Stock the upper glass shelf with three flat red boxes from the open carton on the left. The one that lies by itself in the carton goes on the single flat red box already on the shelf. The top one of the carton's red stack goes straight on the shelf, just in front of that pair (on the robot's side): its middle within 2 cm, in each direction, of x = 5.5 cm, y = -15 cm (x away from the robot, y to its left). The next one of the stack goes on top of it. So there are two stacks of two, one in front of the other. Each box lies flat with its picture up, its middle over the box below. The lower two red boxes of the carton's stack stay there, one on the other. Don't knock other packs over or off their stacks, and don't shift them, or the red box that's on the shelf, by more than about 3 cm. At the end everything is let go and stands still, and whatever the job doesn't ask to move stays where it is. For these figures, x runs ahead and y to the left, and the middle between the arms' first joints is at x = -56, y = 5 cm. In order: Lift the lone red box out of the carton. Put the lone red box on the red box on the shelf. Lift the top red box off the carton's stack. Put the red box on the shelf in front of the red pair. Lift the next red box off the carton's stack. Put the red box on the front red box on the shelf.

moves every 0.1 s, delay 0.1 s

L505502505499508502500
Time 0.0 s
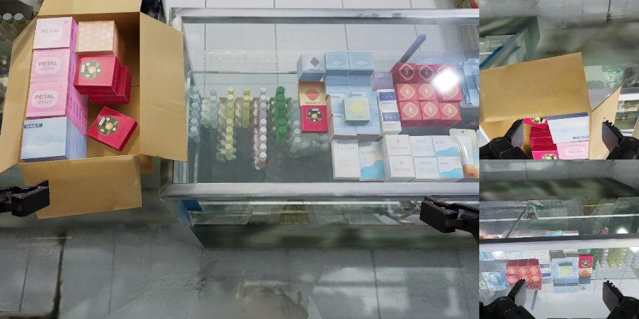C571 R584653284500588547400499503087 L413651289502588548400500504088

L509503510497517504500
L518506520495533509500
L523507525494542511500
L528509531493551514500
L528509531492552514500
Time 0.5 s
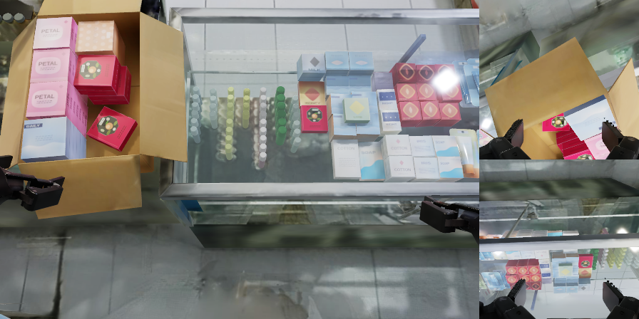C571 R584653284500588547400499503087 L420654298511592537415490551088

L527510532491553514500
L527511532491553514500
L525514535491553514500
L524516537492554514500
L520520539492552513500
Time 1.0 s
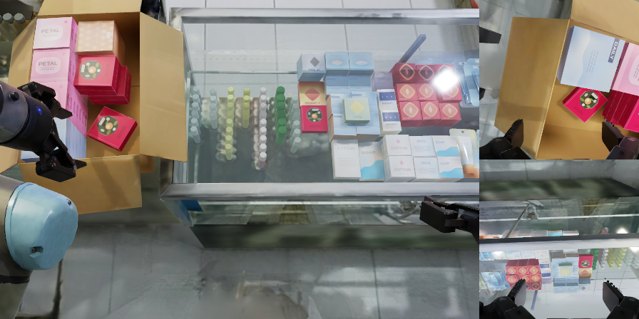C571 R584653284500588547400499503087 L432660313511599512484489598088

L518522540493550513500
L512519533494538510500
L509515525496528508500
L503507512498513504500
L502503505499506502500
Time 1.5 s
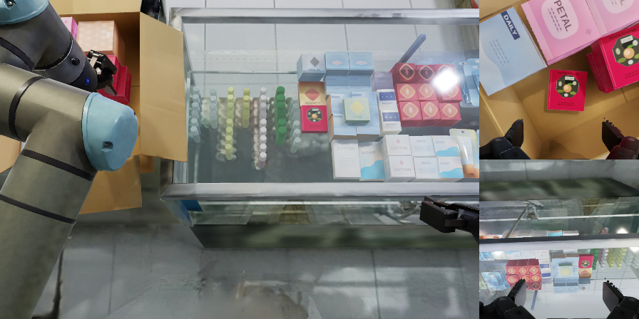C571 R584653284500588547400499503087 L436667326501600500538499593088

hold
hold
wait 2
L500508501
L501516502
L501532503
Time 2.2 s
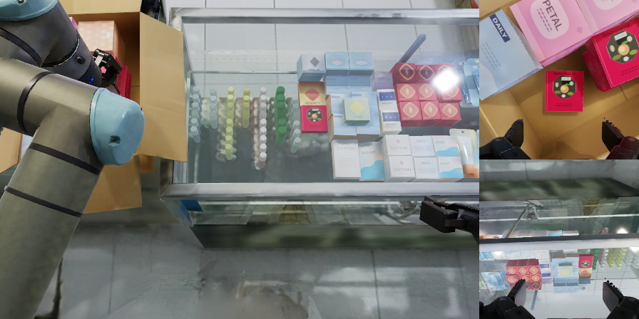C571 R584653284500588547400499503087 L437669327500600500540500592088

L501540503500501500500
L501546503
L500544503
L500535502
L500527501
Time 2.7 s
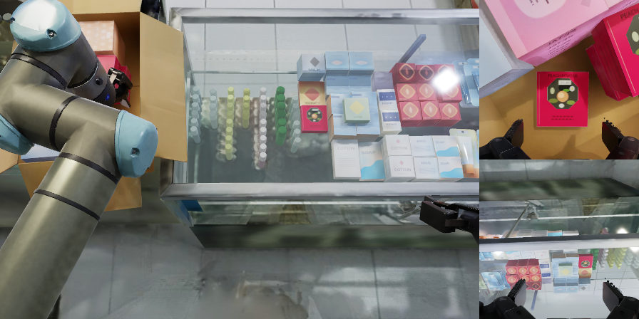C571 R584653284500588547400499503087 L437687328500600500541500591088

L501513501
L500507500
hold
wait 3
L501504500
L501509500
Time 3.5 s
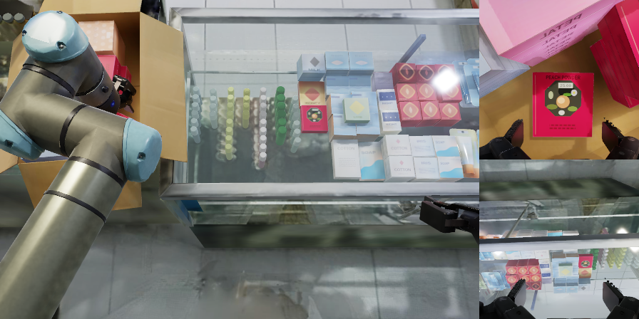C571 R584653284500588547400499503087 L437691329500600500541500591088

L501513500
L500514500
L500512500
L500510500
L501507500
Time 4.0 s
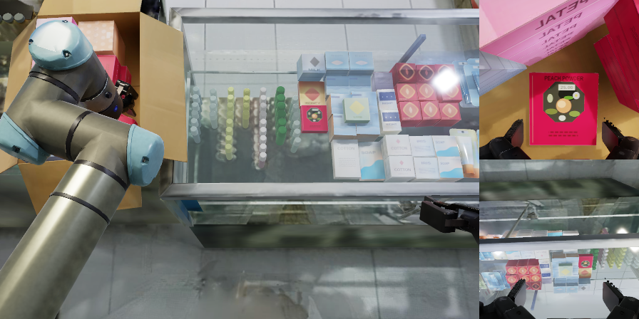C571 R584653284500588547400499503087 L437696329500600500541500591088

L501505500
L501503500500501500462
L500503500500501500462
L500502500500501500463
L500501500500500500479
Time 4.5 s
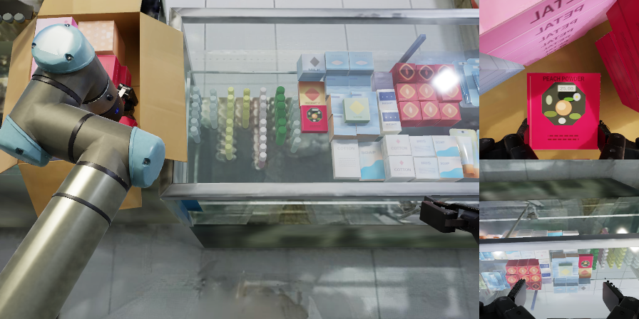C571 R584653284500588547400499503087 L437697329500600500542500591070

L500501500500500500480
L500501500500500500480
R494502501501505503500 L501492500
R487503502503509507500 L502483499
R474507504505518513500 L504467500
R467508506507523517500 L505459500
R460510507508528520500 L506450500
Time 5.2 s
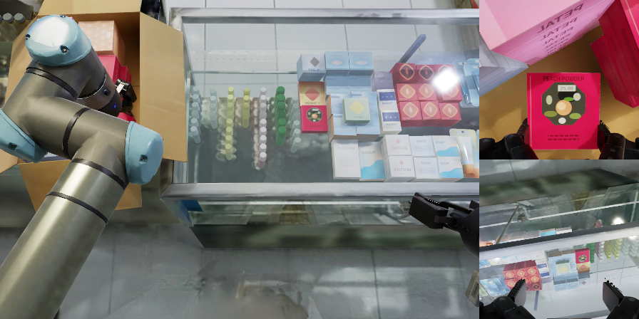C571 R576655285498586551403485521087 L438688329500600500542500591070

R460510507508529520500 L506447499
R458511507508530521500 L509446497500497500490
R459511507508530521500 L512448495500495500490
R459511505508530522500 L522459487500486500490
R460511503508529522500 L529468480500480500490
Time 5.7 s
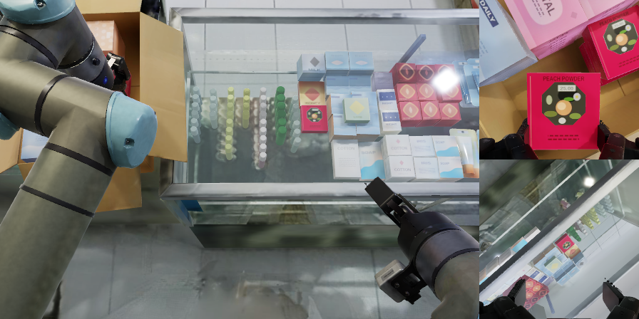C571 R558659288497578563432452556087 L442666327500600500536500593070

R460512500508528523500 L539487471500470500490
R461513498508528523500 L542496467500466500490
R462514495507527524500 L545506464500462500490
R463515492507527525500 L545505464500462500490
R465516489507526526500 L545508465501463500490
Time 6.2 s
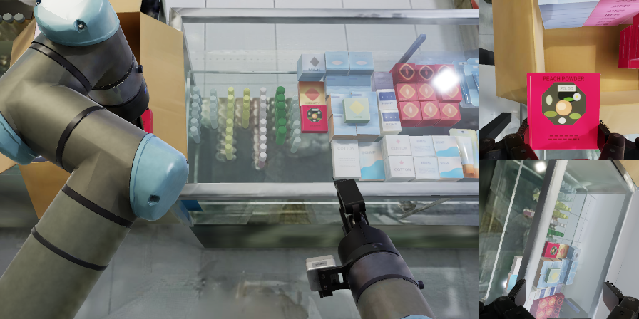C571 R542665286499571571477431569087 L459664315500600500490500599070

R465517486508525527500 L545509465501463500490
R467518483508524527500 L544514466500464500490
R467519480508523528500 L543516466500463500490
R468519478508523528500 L542521468500465500490
R468520477508522529500 L541523468500465500490
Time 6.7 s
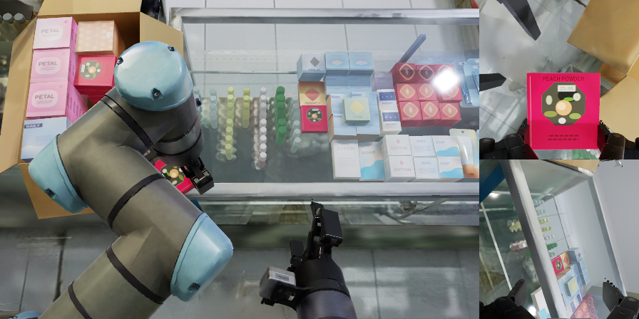C571 R526673278499561579540427556087 L481670299500600500433500574070

R469521477508522529500 L539529471500467500490
R470522478508522529500 L537532471500468500490
R471526480508521529500 L534537474500470500490
R473529482509521529500 L532540476500472500490
R476535484509520530500 L526544481500475500490
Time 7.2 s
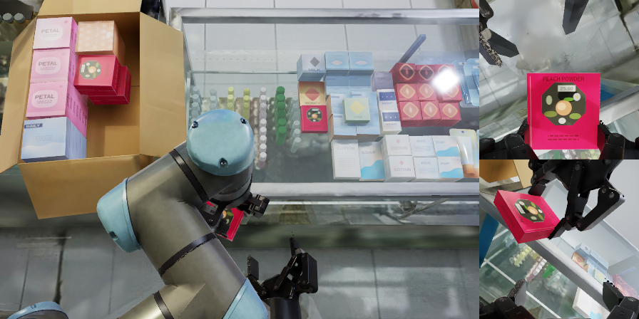C571 R513683268501551586583452528087 L498685287500600500406500533070

R477539486509519530500 L522547484500478501490
R481545490509517530500 L514546490500483501490
R483547493509516529500 L510545493500487500490
R488540496507513523500 L504536497500492500490
R491530497505509516500 L502529498500494500490
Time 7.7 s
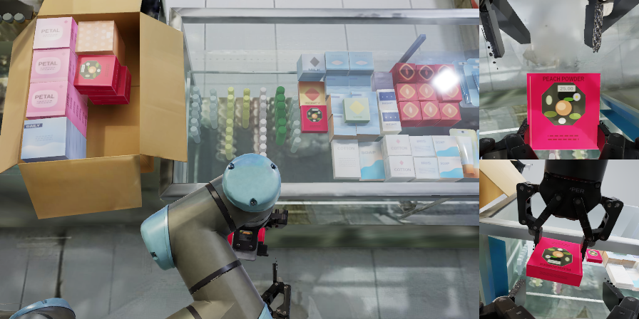C571 R505700263504542591599489501087 L504703283500600500400500509070

R496514499503504508500 L501515500
R498506500501502503500 L500507500
hold
hold
hold
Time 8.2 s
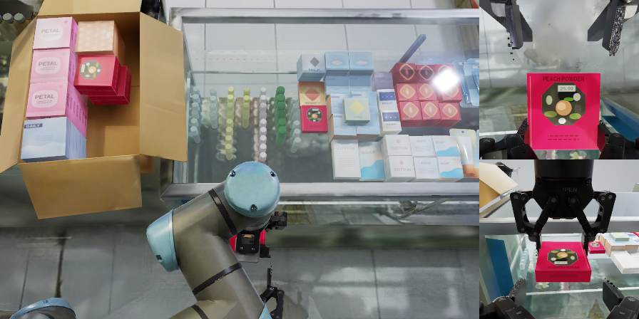C571 R503706263505539592600500494087 L505709282500600500400500505070

hold
R501499507
R501499514
R502499521500499500500
R501500522
R502500520
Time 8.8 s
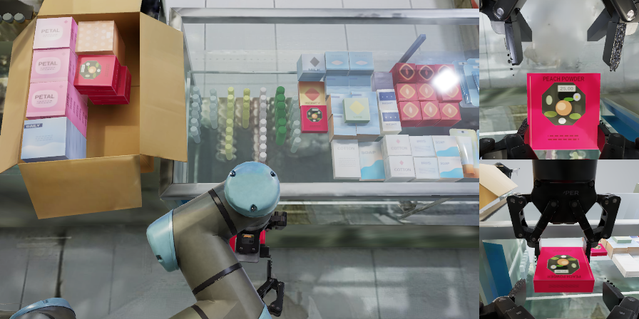C571 R504705268504539592600500495087 L504709282500600500400500505070

R501500518
R501501511500500500462
R501501506500500500462
R501501501500500500464
R501501500500500500479
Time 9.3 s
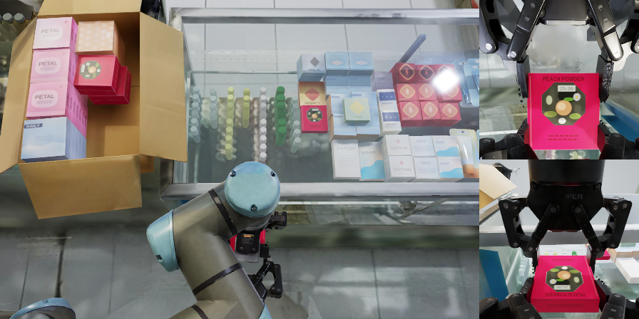C571 R504705273504539592600500496071 L504709283499600500400499505070

R501501500500500500479
R501501500500500500479
hold
hold
L500500500500500500518
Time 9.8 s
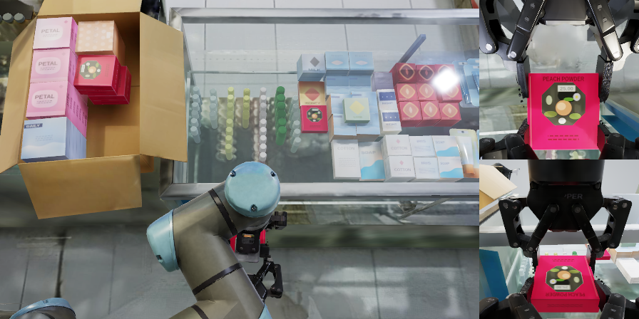C571 R504705273504539592600500496070 L504708282500600500400500505070

L500500500500500500518
R502507503 L500489500500500500518
R504512505 L500479500500500500511
R506520508 L498458502500502500500
R507522509 L495446504500504500500
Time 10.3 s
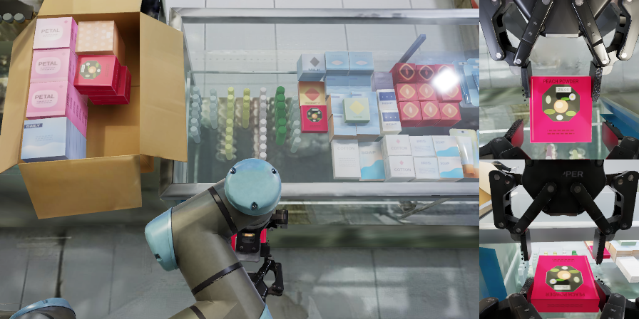C571 R505708274504539592600500496070 L504704282499600500400499505088

R509530512 L483439515500510501500
R511533514 L473444524500516501500
R513537516 L462452534501522502500
R513537517 L458458537501525502500
R515537519 L454464541501527503500
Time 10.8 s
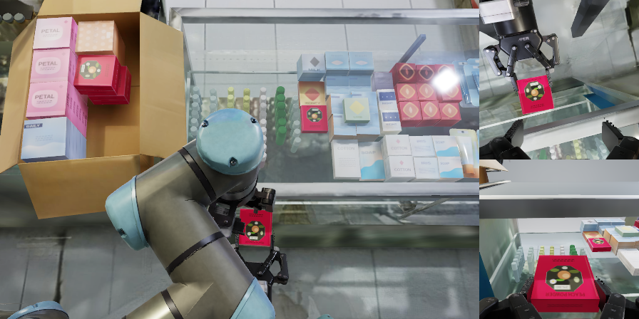C571 R509723281504539592600500496070 L492678292497600500405497531088

R516535520 L453468543500528503500
R520531523 L452475546500528503493
R521528525 L452479547500528503493
R525523528 L451486549500529503493
R526520529 L451490550500529503500
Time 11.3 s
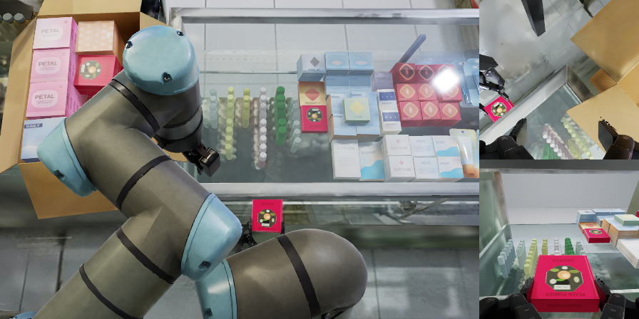C571 R517736291504539592600500496070 L473667310494600502425494565081

R528515530 L450495551500528503500
R528514531 L450496551500528503500
R527511530 L450497551500528503500
R526510529 L450497551500528503500
R523508525 L450497551500528503500
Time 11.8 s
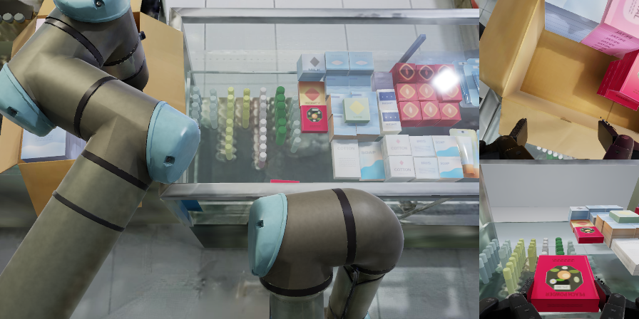C571 R528742304504539592600500496070 L450664331492600505461492592081

R520508521 L450497551500528503500
R516506516 L455507547500526503500
R513505514 L460517542500523503500
R507503508 L476526525500513502500
R503502504 L488526512500506501500
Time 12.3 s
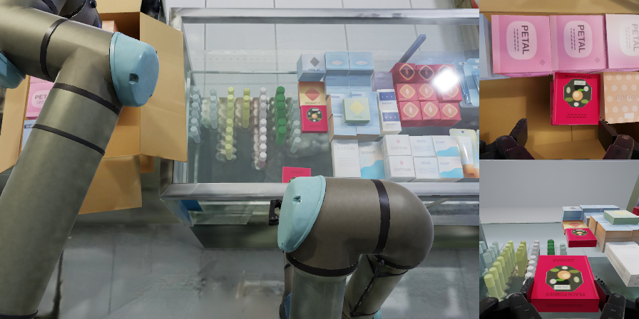C571 R536745314504539592600500496070 L429668352490599509502492600081

L498518501
L498508501
L498500500
hold
hold
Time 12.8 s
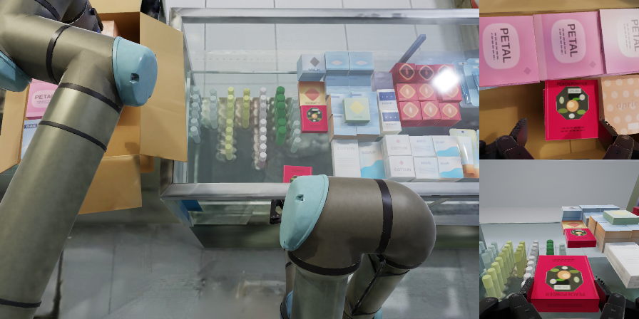C571 R536745314504539592600500496070 L429672352490599508503492600081

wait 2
R503500510 L499508501505500500500
R506500519 L499516503509500500500
R512500539500501500490 L500520502508500500500
R516500550 L501518501504500500500
R519500562501502500490 L501511500
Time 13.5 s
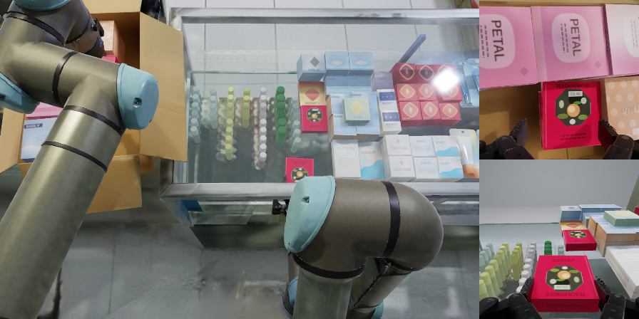C571 R539746325505540592600500495070 L428678353490598516503484599081

R520500563 L501507500
R516499558 L501501507
R514499551 L500501514
R510499543500501500490 L500501513
R510499541 L500502506
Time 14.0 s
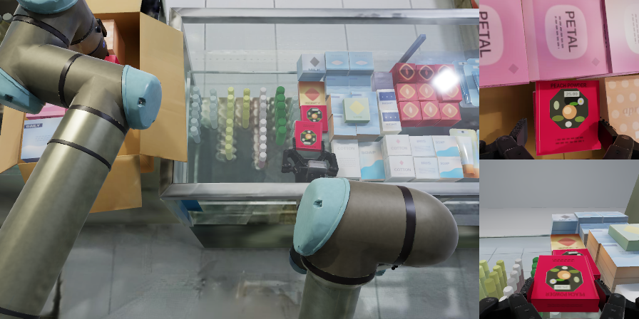C571 R546746350506539592600500494070 L428680357490598517503483599081

R508501533 L501504500
R505501528 L501507500
R503506516 L500507498497500500500
R501507510 L500504497494500500500
R499506502500500500514 L500502495490499500500
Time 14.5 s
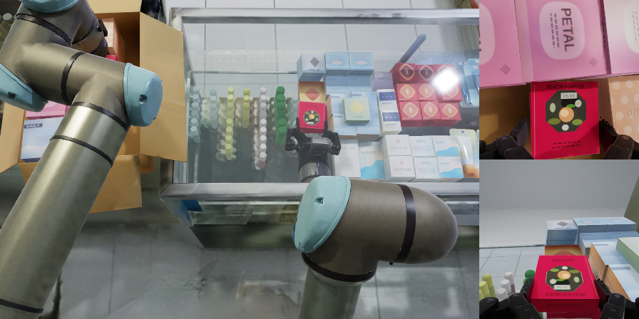C571 R548748361506540592600500493070 L428681356490598514503486599081

R499501501501500500510 L500502494489499500500
R498500500500500500510 L501501494490499500500
L501500496492499500500
L501500498495499500500
R500498500 L500502500
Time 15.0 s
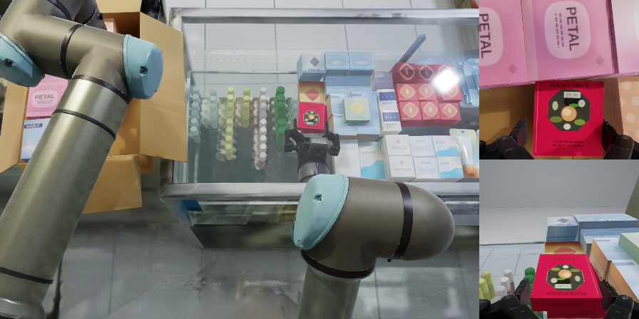C571 R547749361507540591600500493080 L428681354490599500501500600081

R500498500 L500503500500500500470
R500498500 L500502500500500500470
L500502500500500500470
L500500500500500500480
L501500501500500500480
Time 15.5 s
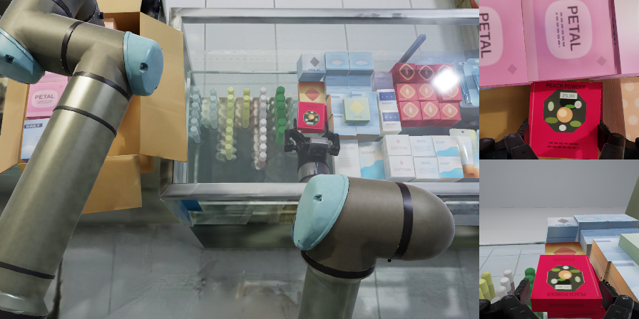C571 R547749361506540592600500493080 L428682354490599500501500600070

L501500500500500500480
L500501500
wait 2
R498499490 L502490502
R497498481 L504479504
R494497469500500500507 L509458507
R493496466500500500507 L512446508
R489497453500500500507 L524453490500493500490
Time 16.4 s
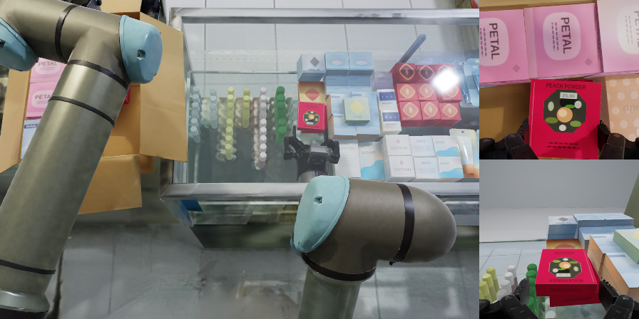C571 R546748354506540592600500493084 L430672355490599500501500600070

R486498445 L534470471500485500490
R483499436 L543491450500478500490
R482500435 L543496446500476500490
R478499434 L543504442500476500490
R475497435 L544503443500476500490
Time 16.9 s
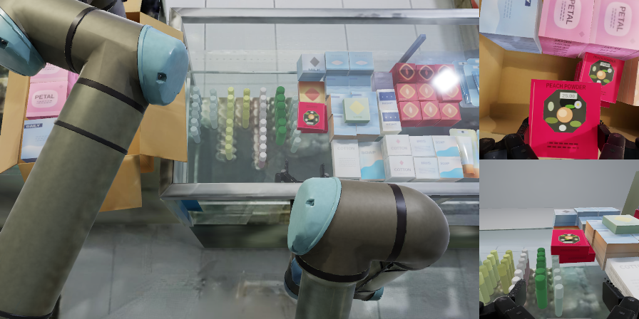C571 R540746325507539592600500493087 L447663338490599497471500596070

R467493440497500500500 L544504442500476500490
R462489444496500500500 L544503443500475500490
R455485449495499500500 L543505443500475500490
R455484450495499500500 L544505443500475499490
R455480451495499501500 L545509444500475499490
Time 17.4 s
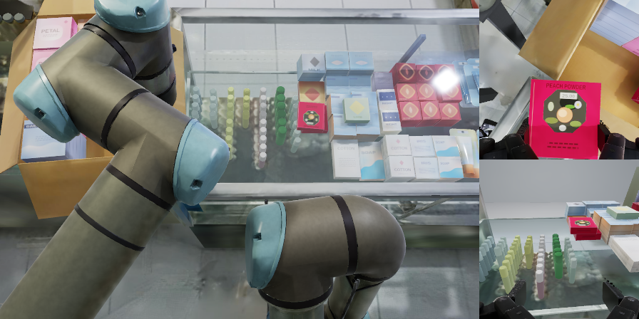C571 R524741299506544590600500493087 L468665313491599493437500578070

R457477451495500501500 L545513446500474500490
R462469452496500501500 L546522450500472500490
R467463453496499500500 L546527453500471500490
R475453456497499500500 L546535457500470500490
R480448459 L545539461500470500490
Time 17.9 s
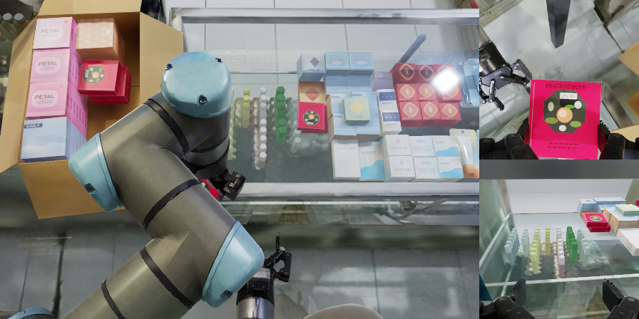C571 R508727278505550586600500494087 L489675291495599491410500544070

R486446463498500500500 L542547467500471500490
R488448465 L538551471500472500490
R491458474498500500500 L527558480500478500490
R493469481 L518561487500483500490
R496486491 L507551495500490500490
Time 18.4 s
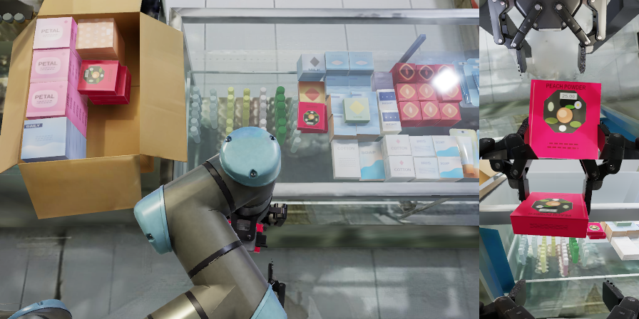C571 R504707264505552585600500494087 L503696281499599490400500508070

R498494496 L503538497500494500490
L501518499
L501508499
hold
hold
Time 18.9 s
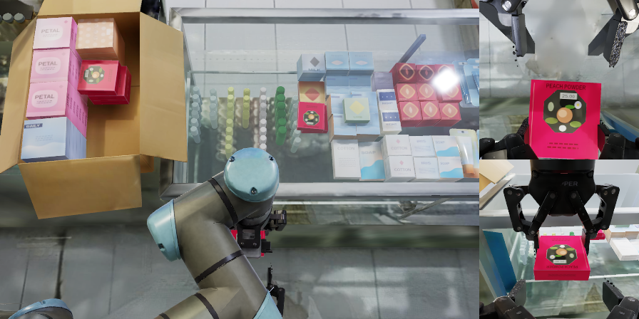C571 R503705263505553585600500494087 L504708280500599490400500501070

hold
R500500507
R500500515
R500500521
R501500521
R501500519
R502500517
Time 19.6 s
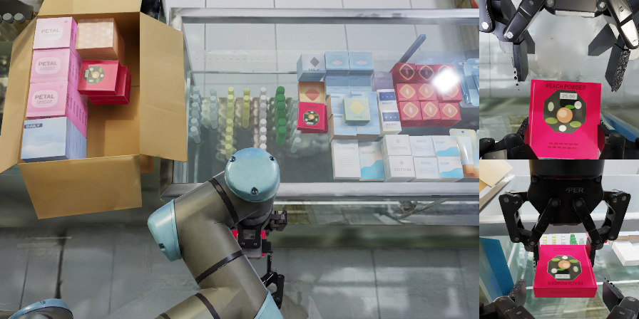C571 R504704270505553585600500494087 L505708280500599490400500501070

R501500511499500500462
R501500505499500500462
R500501501500500500464
R499500500500500500480
R500500500500500500480
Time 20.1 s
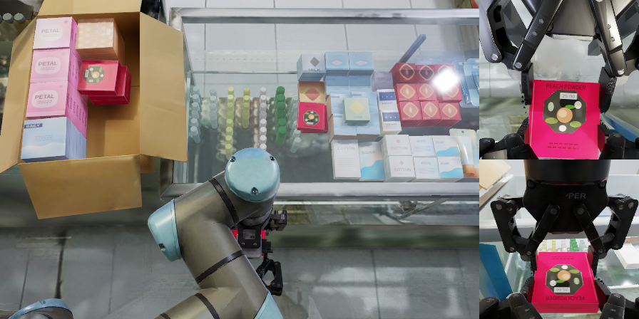C571 R504704273505553585600500494070 L504708280500600490400500501070

R500500499500500500480
hold
hold
hold
L500500500500500500517
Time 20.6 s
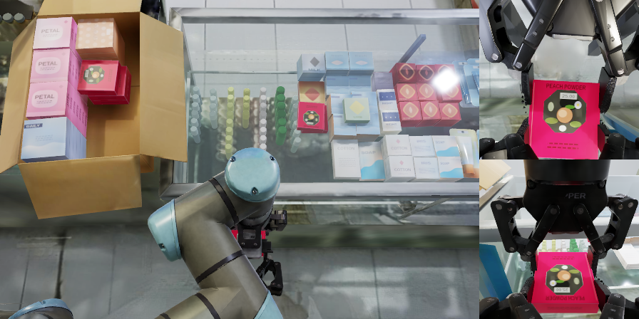C571 R504704273505553585600500494070 L505708280500599490400500501070

L500500500500500500517
R501507503 L500489500500500500517
R504513505 L500478500500500500511
R507522509 L497457503500502500500
R508524510 L494445505500503500500
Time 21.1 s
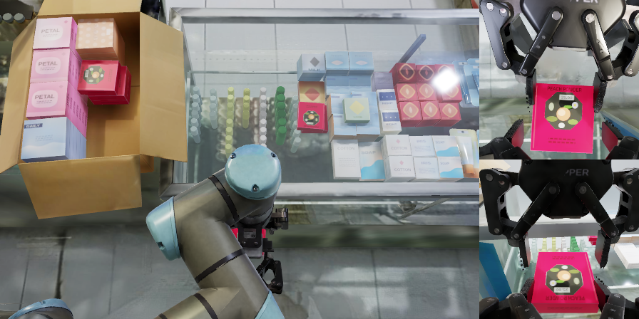C571 R505708274505552585600500494070 L505702280499599490400500501087

R510531513 L482439516499511501500
R512535514 L472444524498518502500
R514539516 L461453534498526503500
R515539517 L457459537498528503500
R517538519 L454466542498530504500
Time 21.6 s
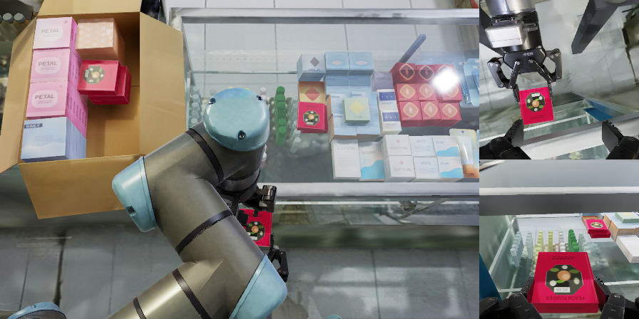C571 R509721280505552585600500494070 L494679288495599488403498525087

R518537520 L453468545497530504500
R521534523 L453476548497531504500
R523531524 L452480550497531503500
R526526528 L452487552497532503500
R527523528 L453490553497531504500
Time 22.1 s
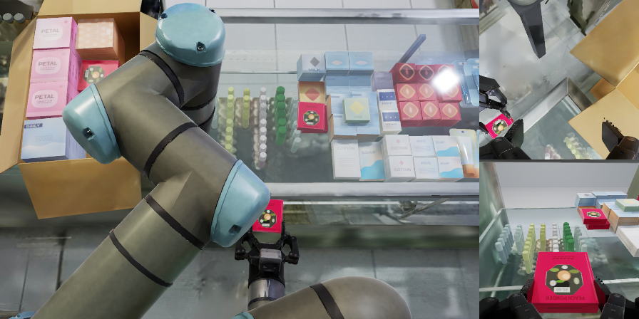C571 R518737292505553585600500494070 L471666310483598489430496571087

R529519530 L453495554497531504500
R530517529 L454496555498531504500
R530515529 L453497555498531503500
R529514529 L454496555498531503500
R525512525 L453497555497531504500
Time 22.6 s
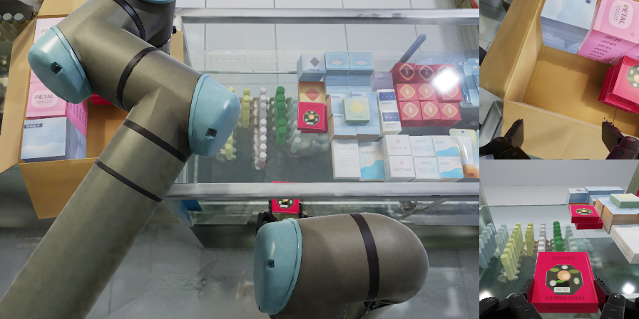C571 R531745305505553585600500494070 L449664334474597496472497596087

R522510522 L454497555497531504500
R517508516 L459508549497527504500
R515507514 L464519543498523503500
R508505507 L478528525499513502500
R504503503 L489529511500506501500
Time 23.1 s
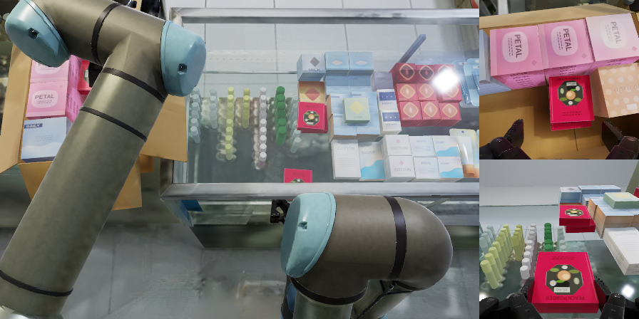C571 R537748313505552585600500494070 L433667353470595503509500600087

L498519500
L499507500
hold
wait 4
R507502510 L497508501507499494500
R513504519 L494516502514498488500
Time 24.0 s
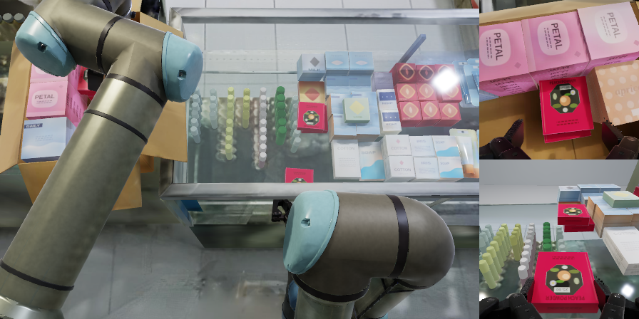C571 R538748313505553585600500494070 L432674354470595505512498599087

R520506535500501500490 L491527503521497482500
R522506542 L490530504524497481500
R520504547 L493529502517498486500
R516503544 L496523501509499493500
R510502537 L500513501
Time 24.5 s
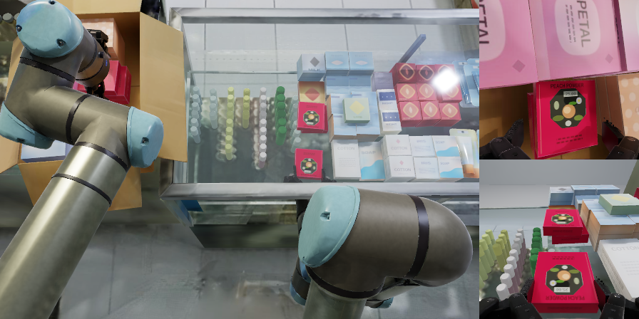C571 R545751329506553585600500493070 L428685355490594532505469595087

R508503531 L499509500
R504505519 L499503503
R502508511 L499503507
R500508503500501500514 L499502507
R499504502500501500511 L499502504
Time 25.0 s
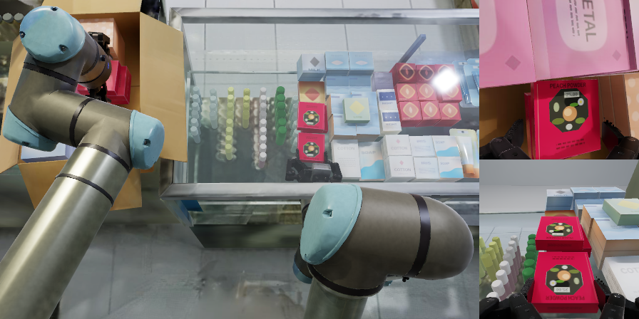C571 R548753340506553585600500493070 L428687357491594533505468595087

R498501501500501500511 L499508500
R499501500 L499514500
L499512498497499500493
L499505497494499500493
L499498494488498501493
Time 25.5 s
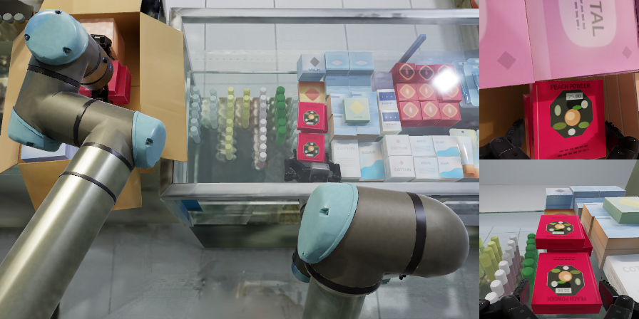C571 R547753340507553585600500492081 L428690357490595531504469595084

L499496491484499501500
L499495490481498501500
L499495490482498500500
L499495493486498500500
L500495494490499500500
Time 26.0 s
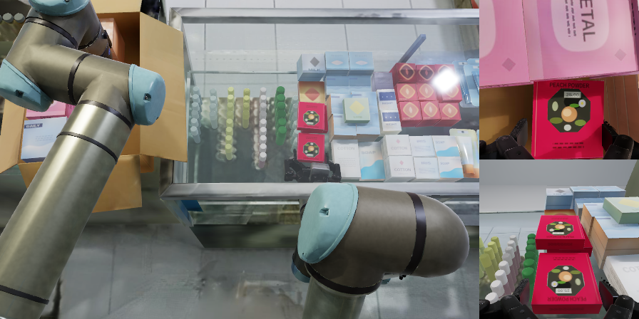C571 R547753340507553585600500492081 L428687353490599505502495600080

L500499497494499500500
L500502499
L499504500499500500470
L499503500500500500470
L499502500500500500470
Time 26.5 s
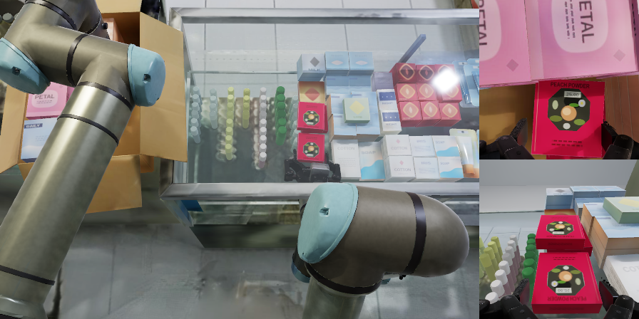C571 R547753340507553585600500492081 L428687352490599500502500600071

L499502500500500500479
L499502500500500500479
L499502500500500500479
L499502500
L499502500
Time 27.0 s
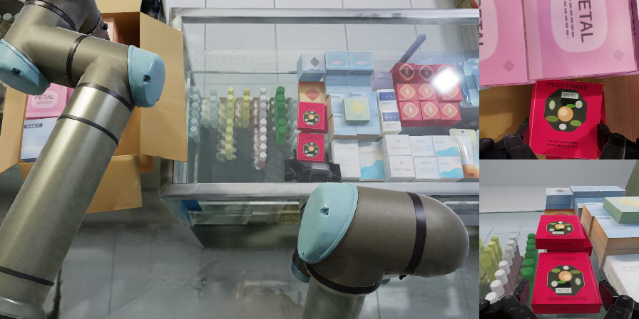C571 R547753340507553585600500492081 L428687352490599501502500600071

L499502500
L499502500
L499502500
L499502499
L499502499
L499502499
L499502499
hold
R499498490 L501491501
R497497480 L503479502
R492496468500500500507 L507457506
R489494464501500500507 L510443508
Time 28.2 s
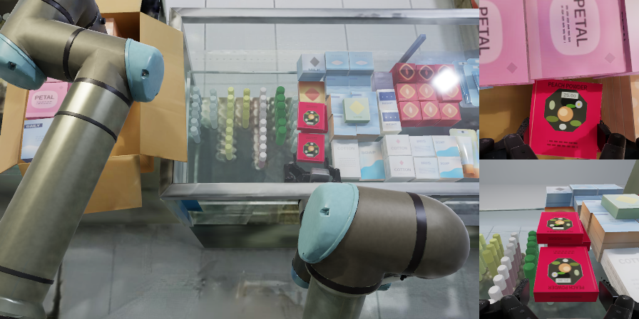C571 R547753335507553584600500492081 L429682353490599500501500600071

R479492453501500500506 L519442498500495500490
R471490446 L526450485500490500490
R461486443502499500500 L537474463500482500490
R458482445504499500500 L541488451501477500490
R454479448506499499500 L545503441500474500490
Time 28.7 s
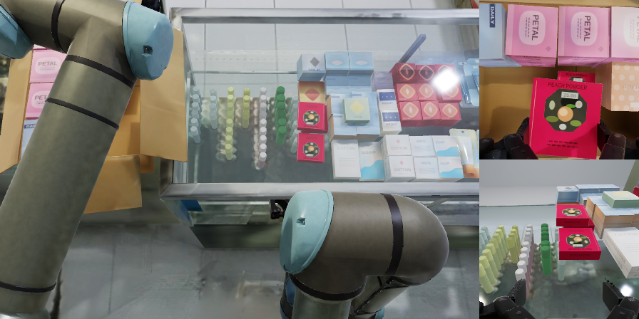C571 R536748313507551586600500492087 L439662347490599499487500599071

R453478449506499499500 L545503442500474500490
R452475450506499499500 L546504442500474500490
R454473450506499500500 L545504442500474500490
R458465452506500500500 L545504442501474500490
R463460452506500500500 L545504443501474499490
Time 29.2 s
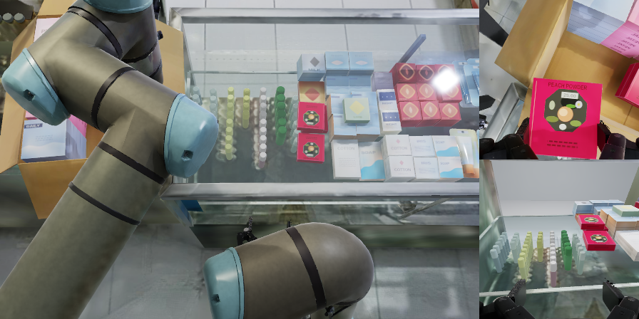C571 R515737288506542590600500493087 L462665319491599494445500583071

R471450455505500499500 L546508443501473500490
R477446456505499499500 L547511445500472499490
R483443460504499500500 L548520448500471500490
R486444462504499500500 L547525451500470499490
R490455471 L547534456500469500490
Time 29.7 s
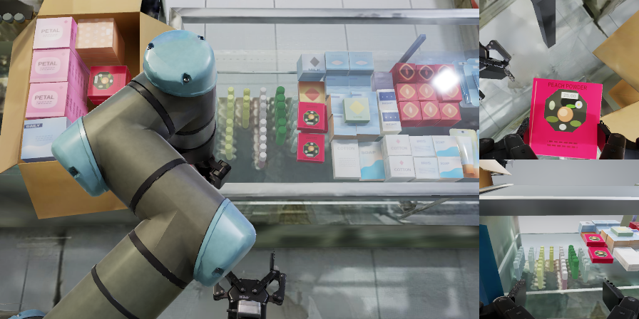C571 R505713268506536593600500494087 L484672296494599492414499551071

R493466479 L546537460500469500490
R496484490 L543546466500470500490
R498492496 L540550469500471500490
L528558478500476499490
L520561485500481500490
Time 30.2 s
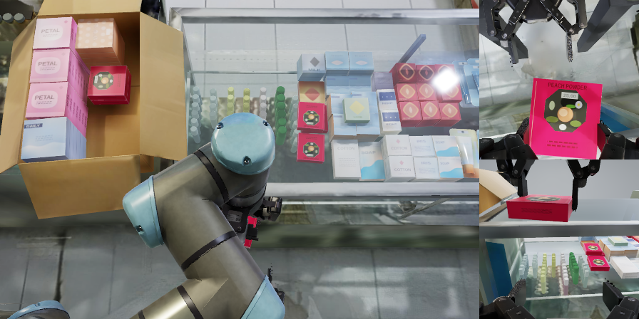C571 R504705263505535594600500494087 L503692281498599490400499508071

L508552494500489500490
L504538497500493500490
L500518500
L500508500
hold
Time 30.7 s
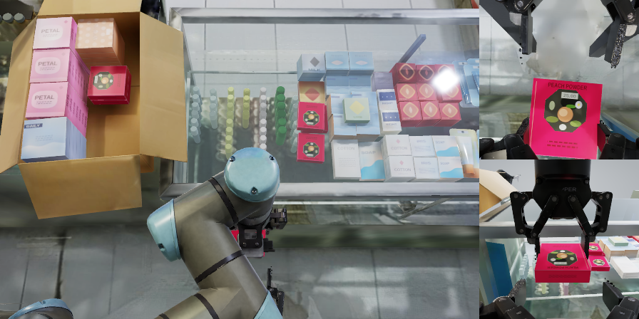C571 R503705263505535594600500494087 L504707280500600490400499497071

hold
R500499507
R501499514
R501499521
R502500522
R502500520
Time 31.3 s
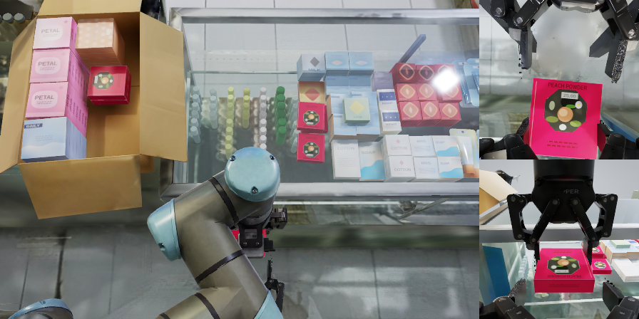C571 R504705268505535594600500494087 L505707280500600490400500496071

R502500517
R501500510501500500462
R500500505501500500462
R500501501501500500464
R500501500500500500479
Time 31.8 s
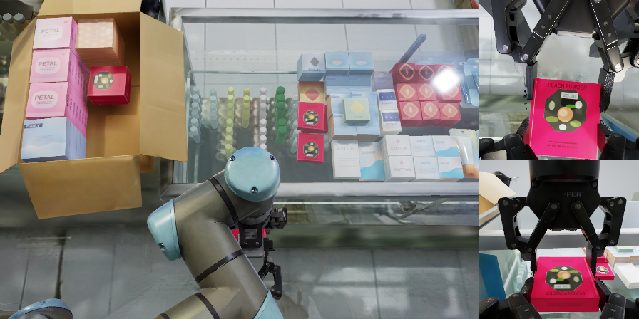C571 R504705273505534594600500494070 L505707280500600490400499496071

R500501500500500500479
R500500500499500500479
hold
hold
L500500499500500500517
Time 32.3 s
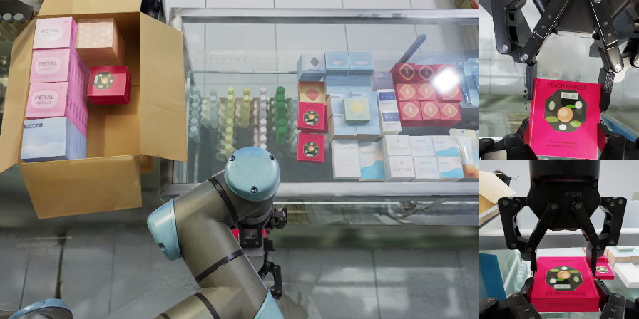C571 R504705273505534594600500494070 L505707280500600490400499496071

L500500499500500500517
L500489499500500500517
L500479500500501500510
R503509504 L498458502
R506518507 L495447504
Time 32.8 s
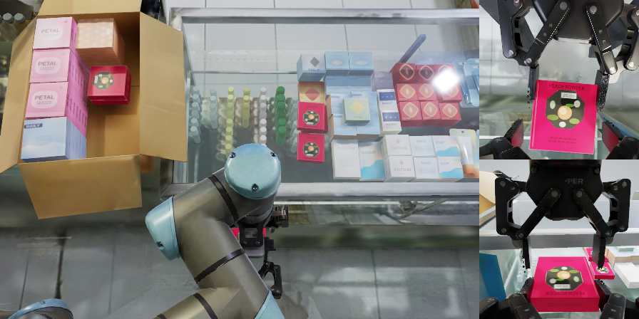C571 R504705274505534594600500494070 L505703280500599490400499497088

R511534513 L483441515
R513543517 L474445523500502500500
R518551522 L462453533500503500500
R520552524 L458458536500504500500
R525549528 L451464534503504499500
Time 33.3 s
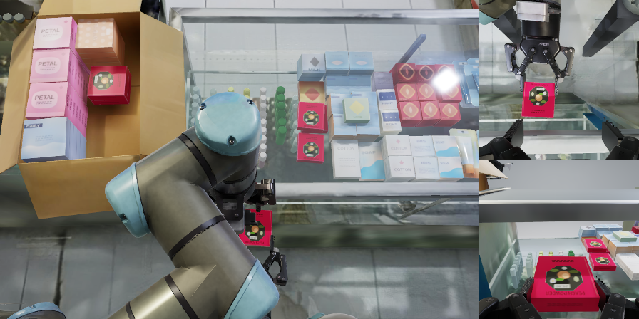C571 R510723282505534594600500494070 L492678290500599489400500500088

R527546531 L448466529504505499500
R533538536 L441471516508507499500
R536532538 L437474509511507499500
R538523538 L433481496515508498500
R537518536 L433485490516508497500
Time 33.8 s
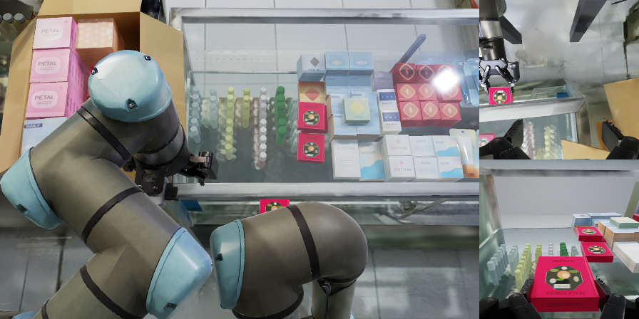C571 R522739296505535594600500494070 L469666296501600500400501509088

R530512529 L436488484517508497500
R523509522 L439489483516507497500
R511504511 L454492487513505498500
R505502504 L465495490509504499500
L484497496505502500500
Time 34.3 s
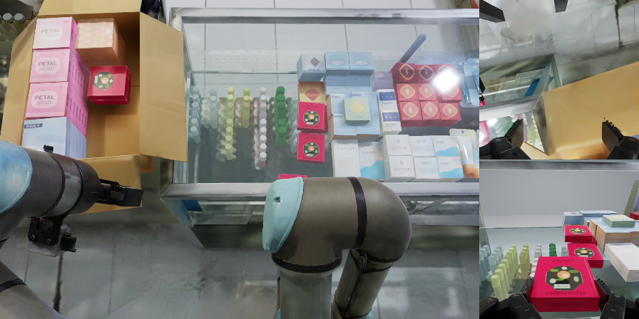C571 R533743307505535594600500494070 L443660289506597524402501520088

L492499498
hold
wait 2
R506501508
R512502516
R524505533500501500490
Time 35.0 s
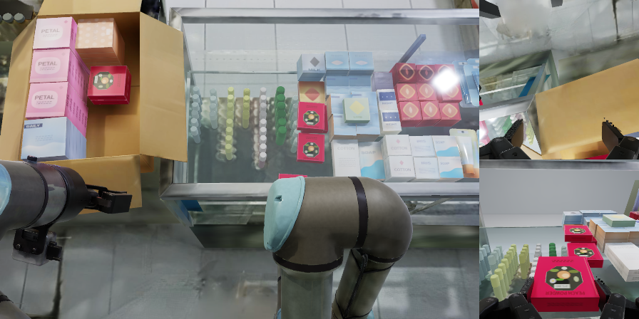C571 R534744310505535594600500494070 L441660288506597525402500521088

R530505542
R531504548501502500490
R525503545
R517502542
R514501540
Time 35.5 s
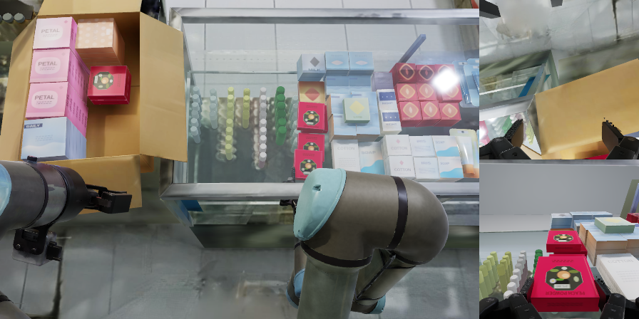C571 R545746329507534594600500492070 L441660288505597525402500521088

R508501533
R506501527
R503504516
R501506510
R499505504500500500514
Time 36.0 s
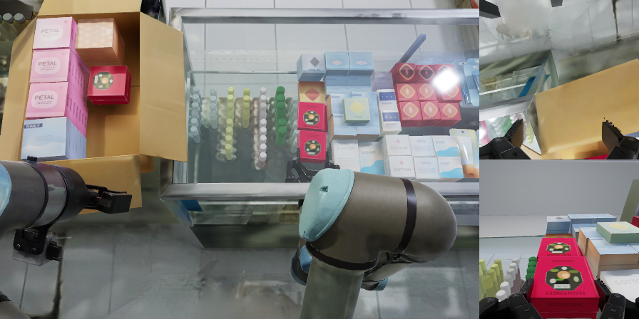C571 R548748339507534594600500492070 L441660288505597525402500521088

R498503502500500500510
R498500500500500500510
hold
hold
hold
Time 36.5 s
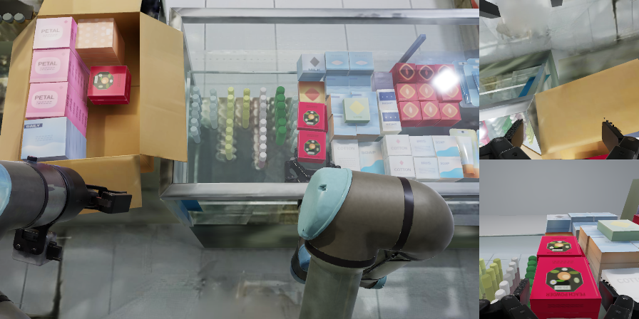C571 R547748340507534594600500492080 L441660288505597525402500521088

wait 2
R498499491
R497498482
R494496470500500500507
R492496467500500500507
R482495457500500500507
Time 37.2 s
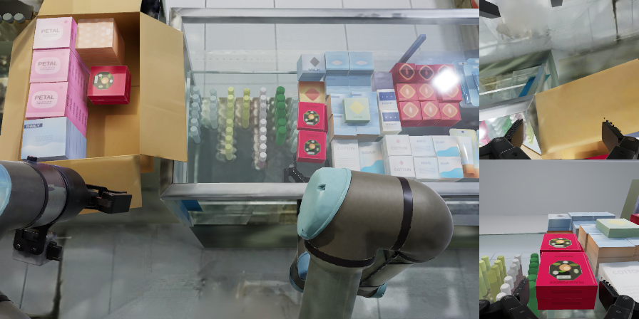C571 R546747331507534594600500492087 L441660288505597525402500521088

R474493451
R464491447
R461489448
R457488453
R457487457
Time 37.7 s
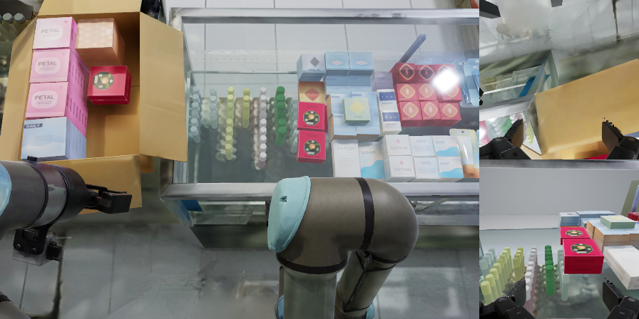C571 R532743309507534594600500492087 L441660288505597525402500521088

R465488469
R474491477
R488495489
R495498495
hold
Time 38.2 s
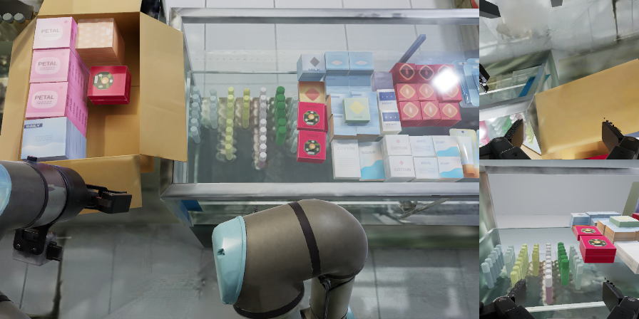C571 R521740299507534594600500492087 L441660288505597525402500521088

hold
hold
hold
hold
hold
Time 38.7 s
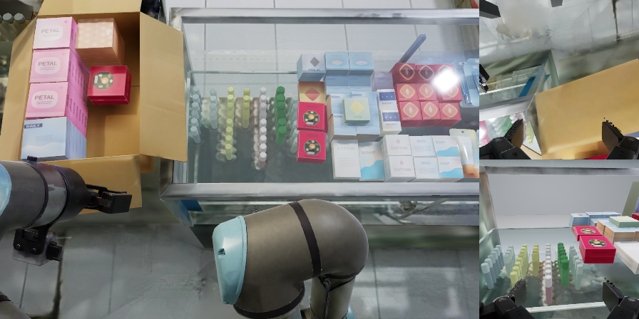C571 R521740299507534594600500492087 L441660288505597525402500521088

hold
hold
hold
hold
hold
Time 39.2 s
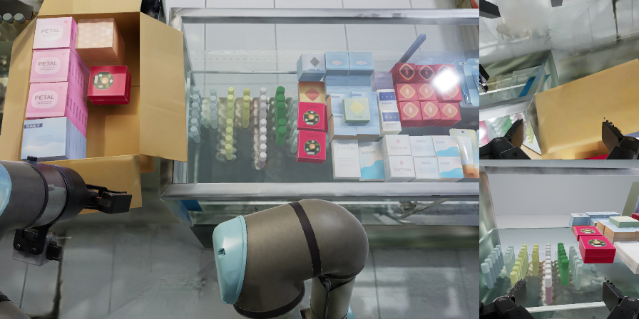C571 R521740299507534594600500492087 L441660288505597525402500521088

hold
hold
hold
hold
hold
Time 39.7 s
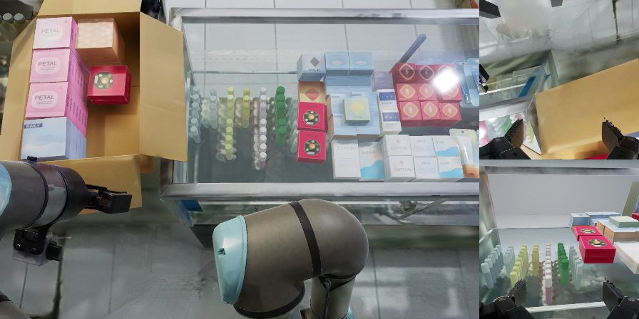C571 R521740299507534594600500492087 L441660288505597525402500521088

done
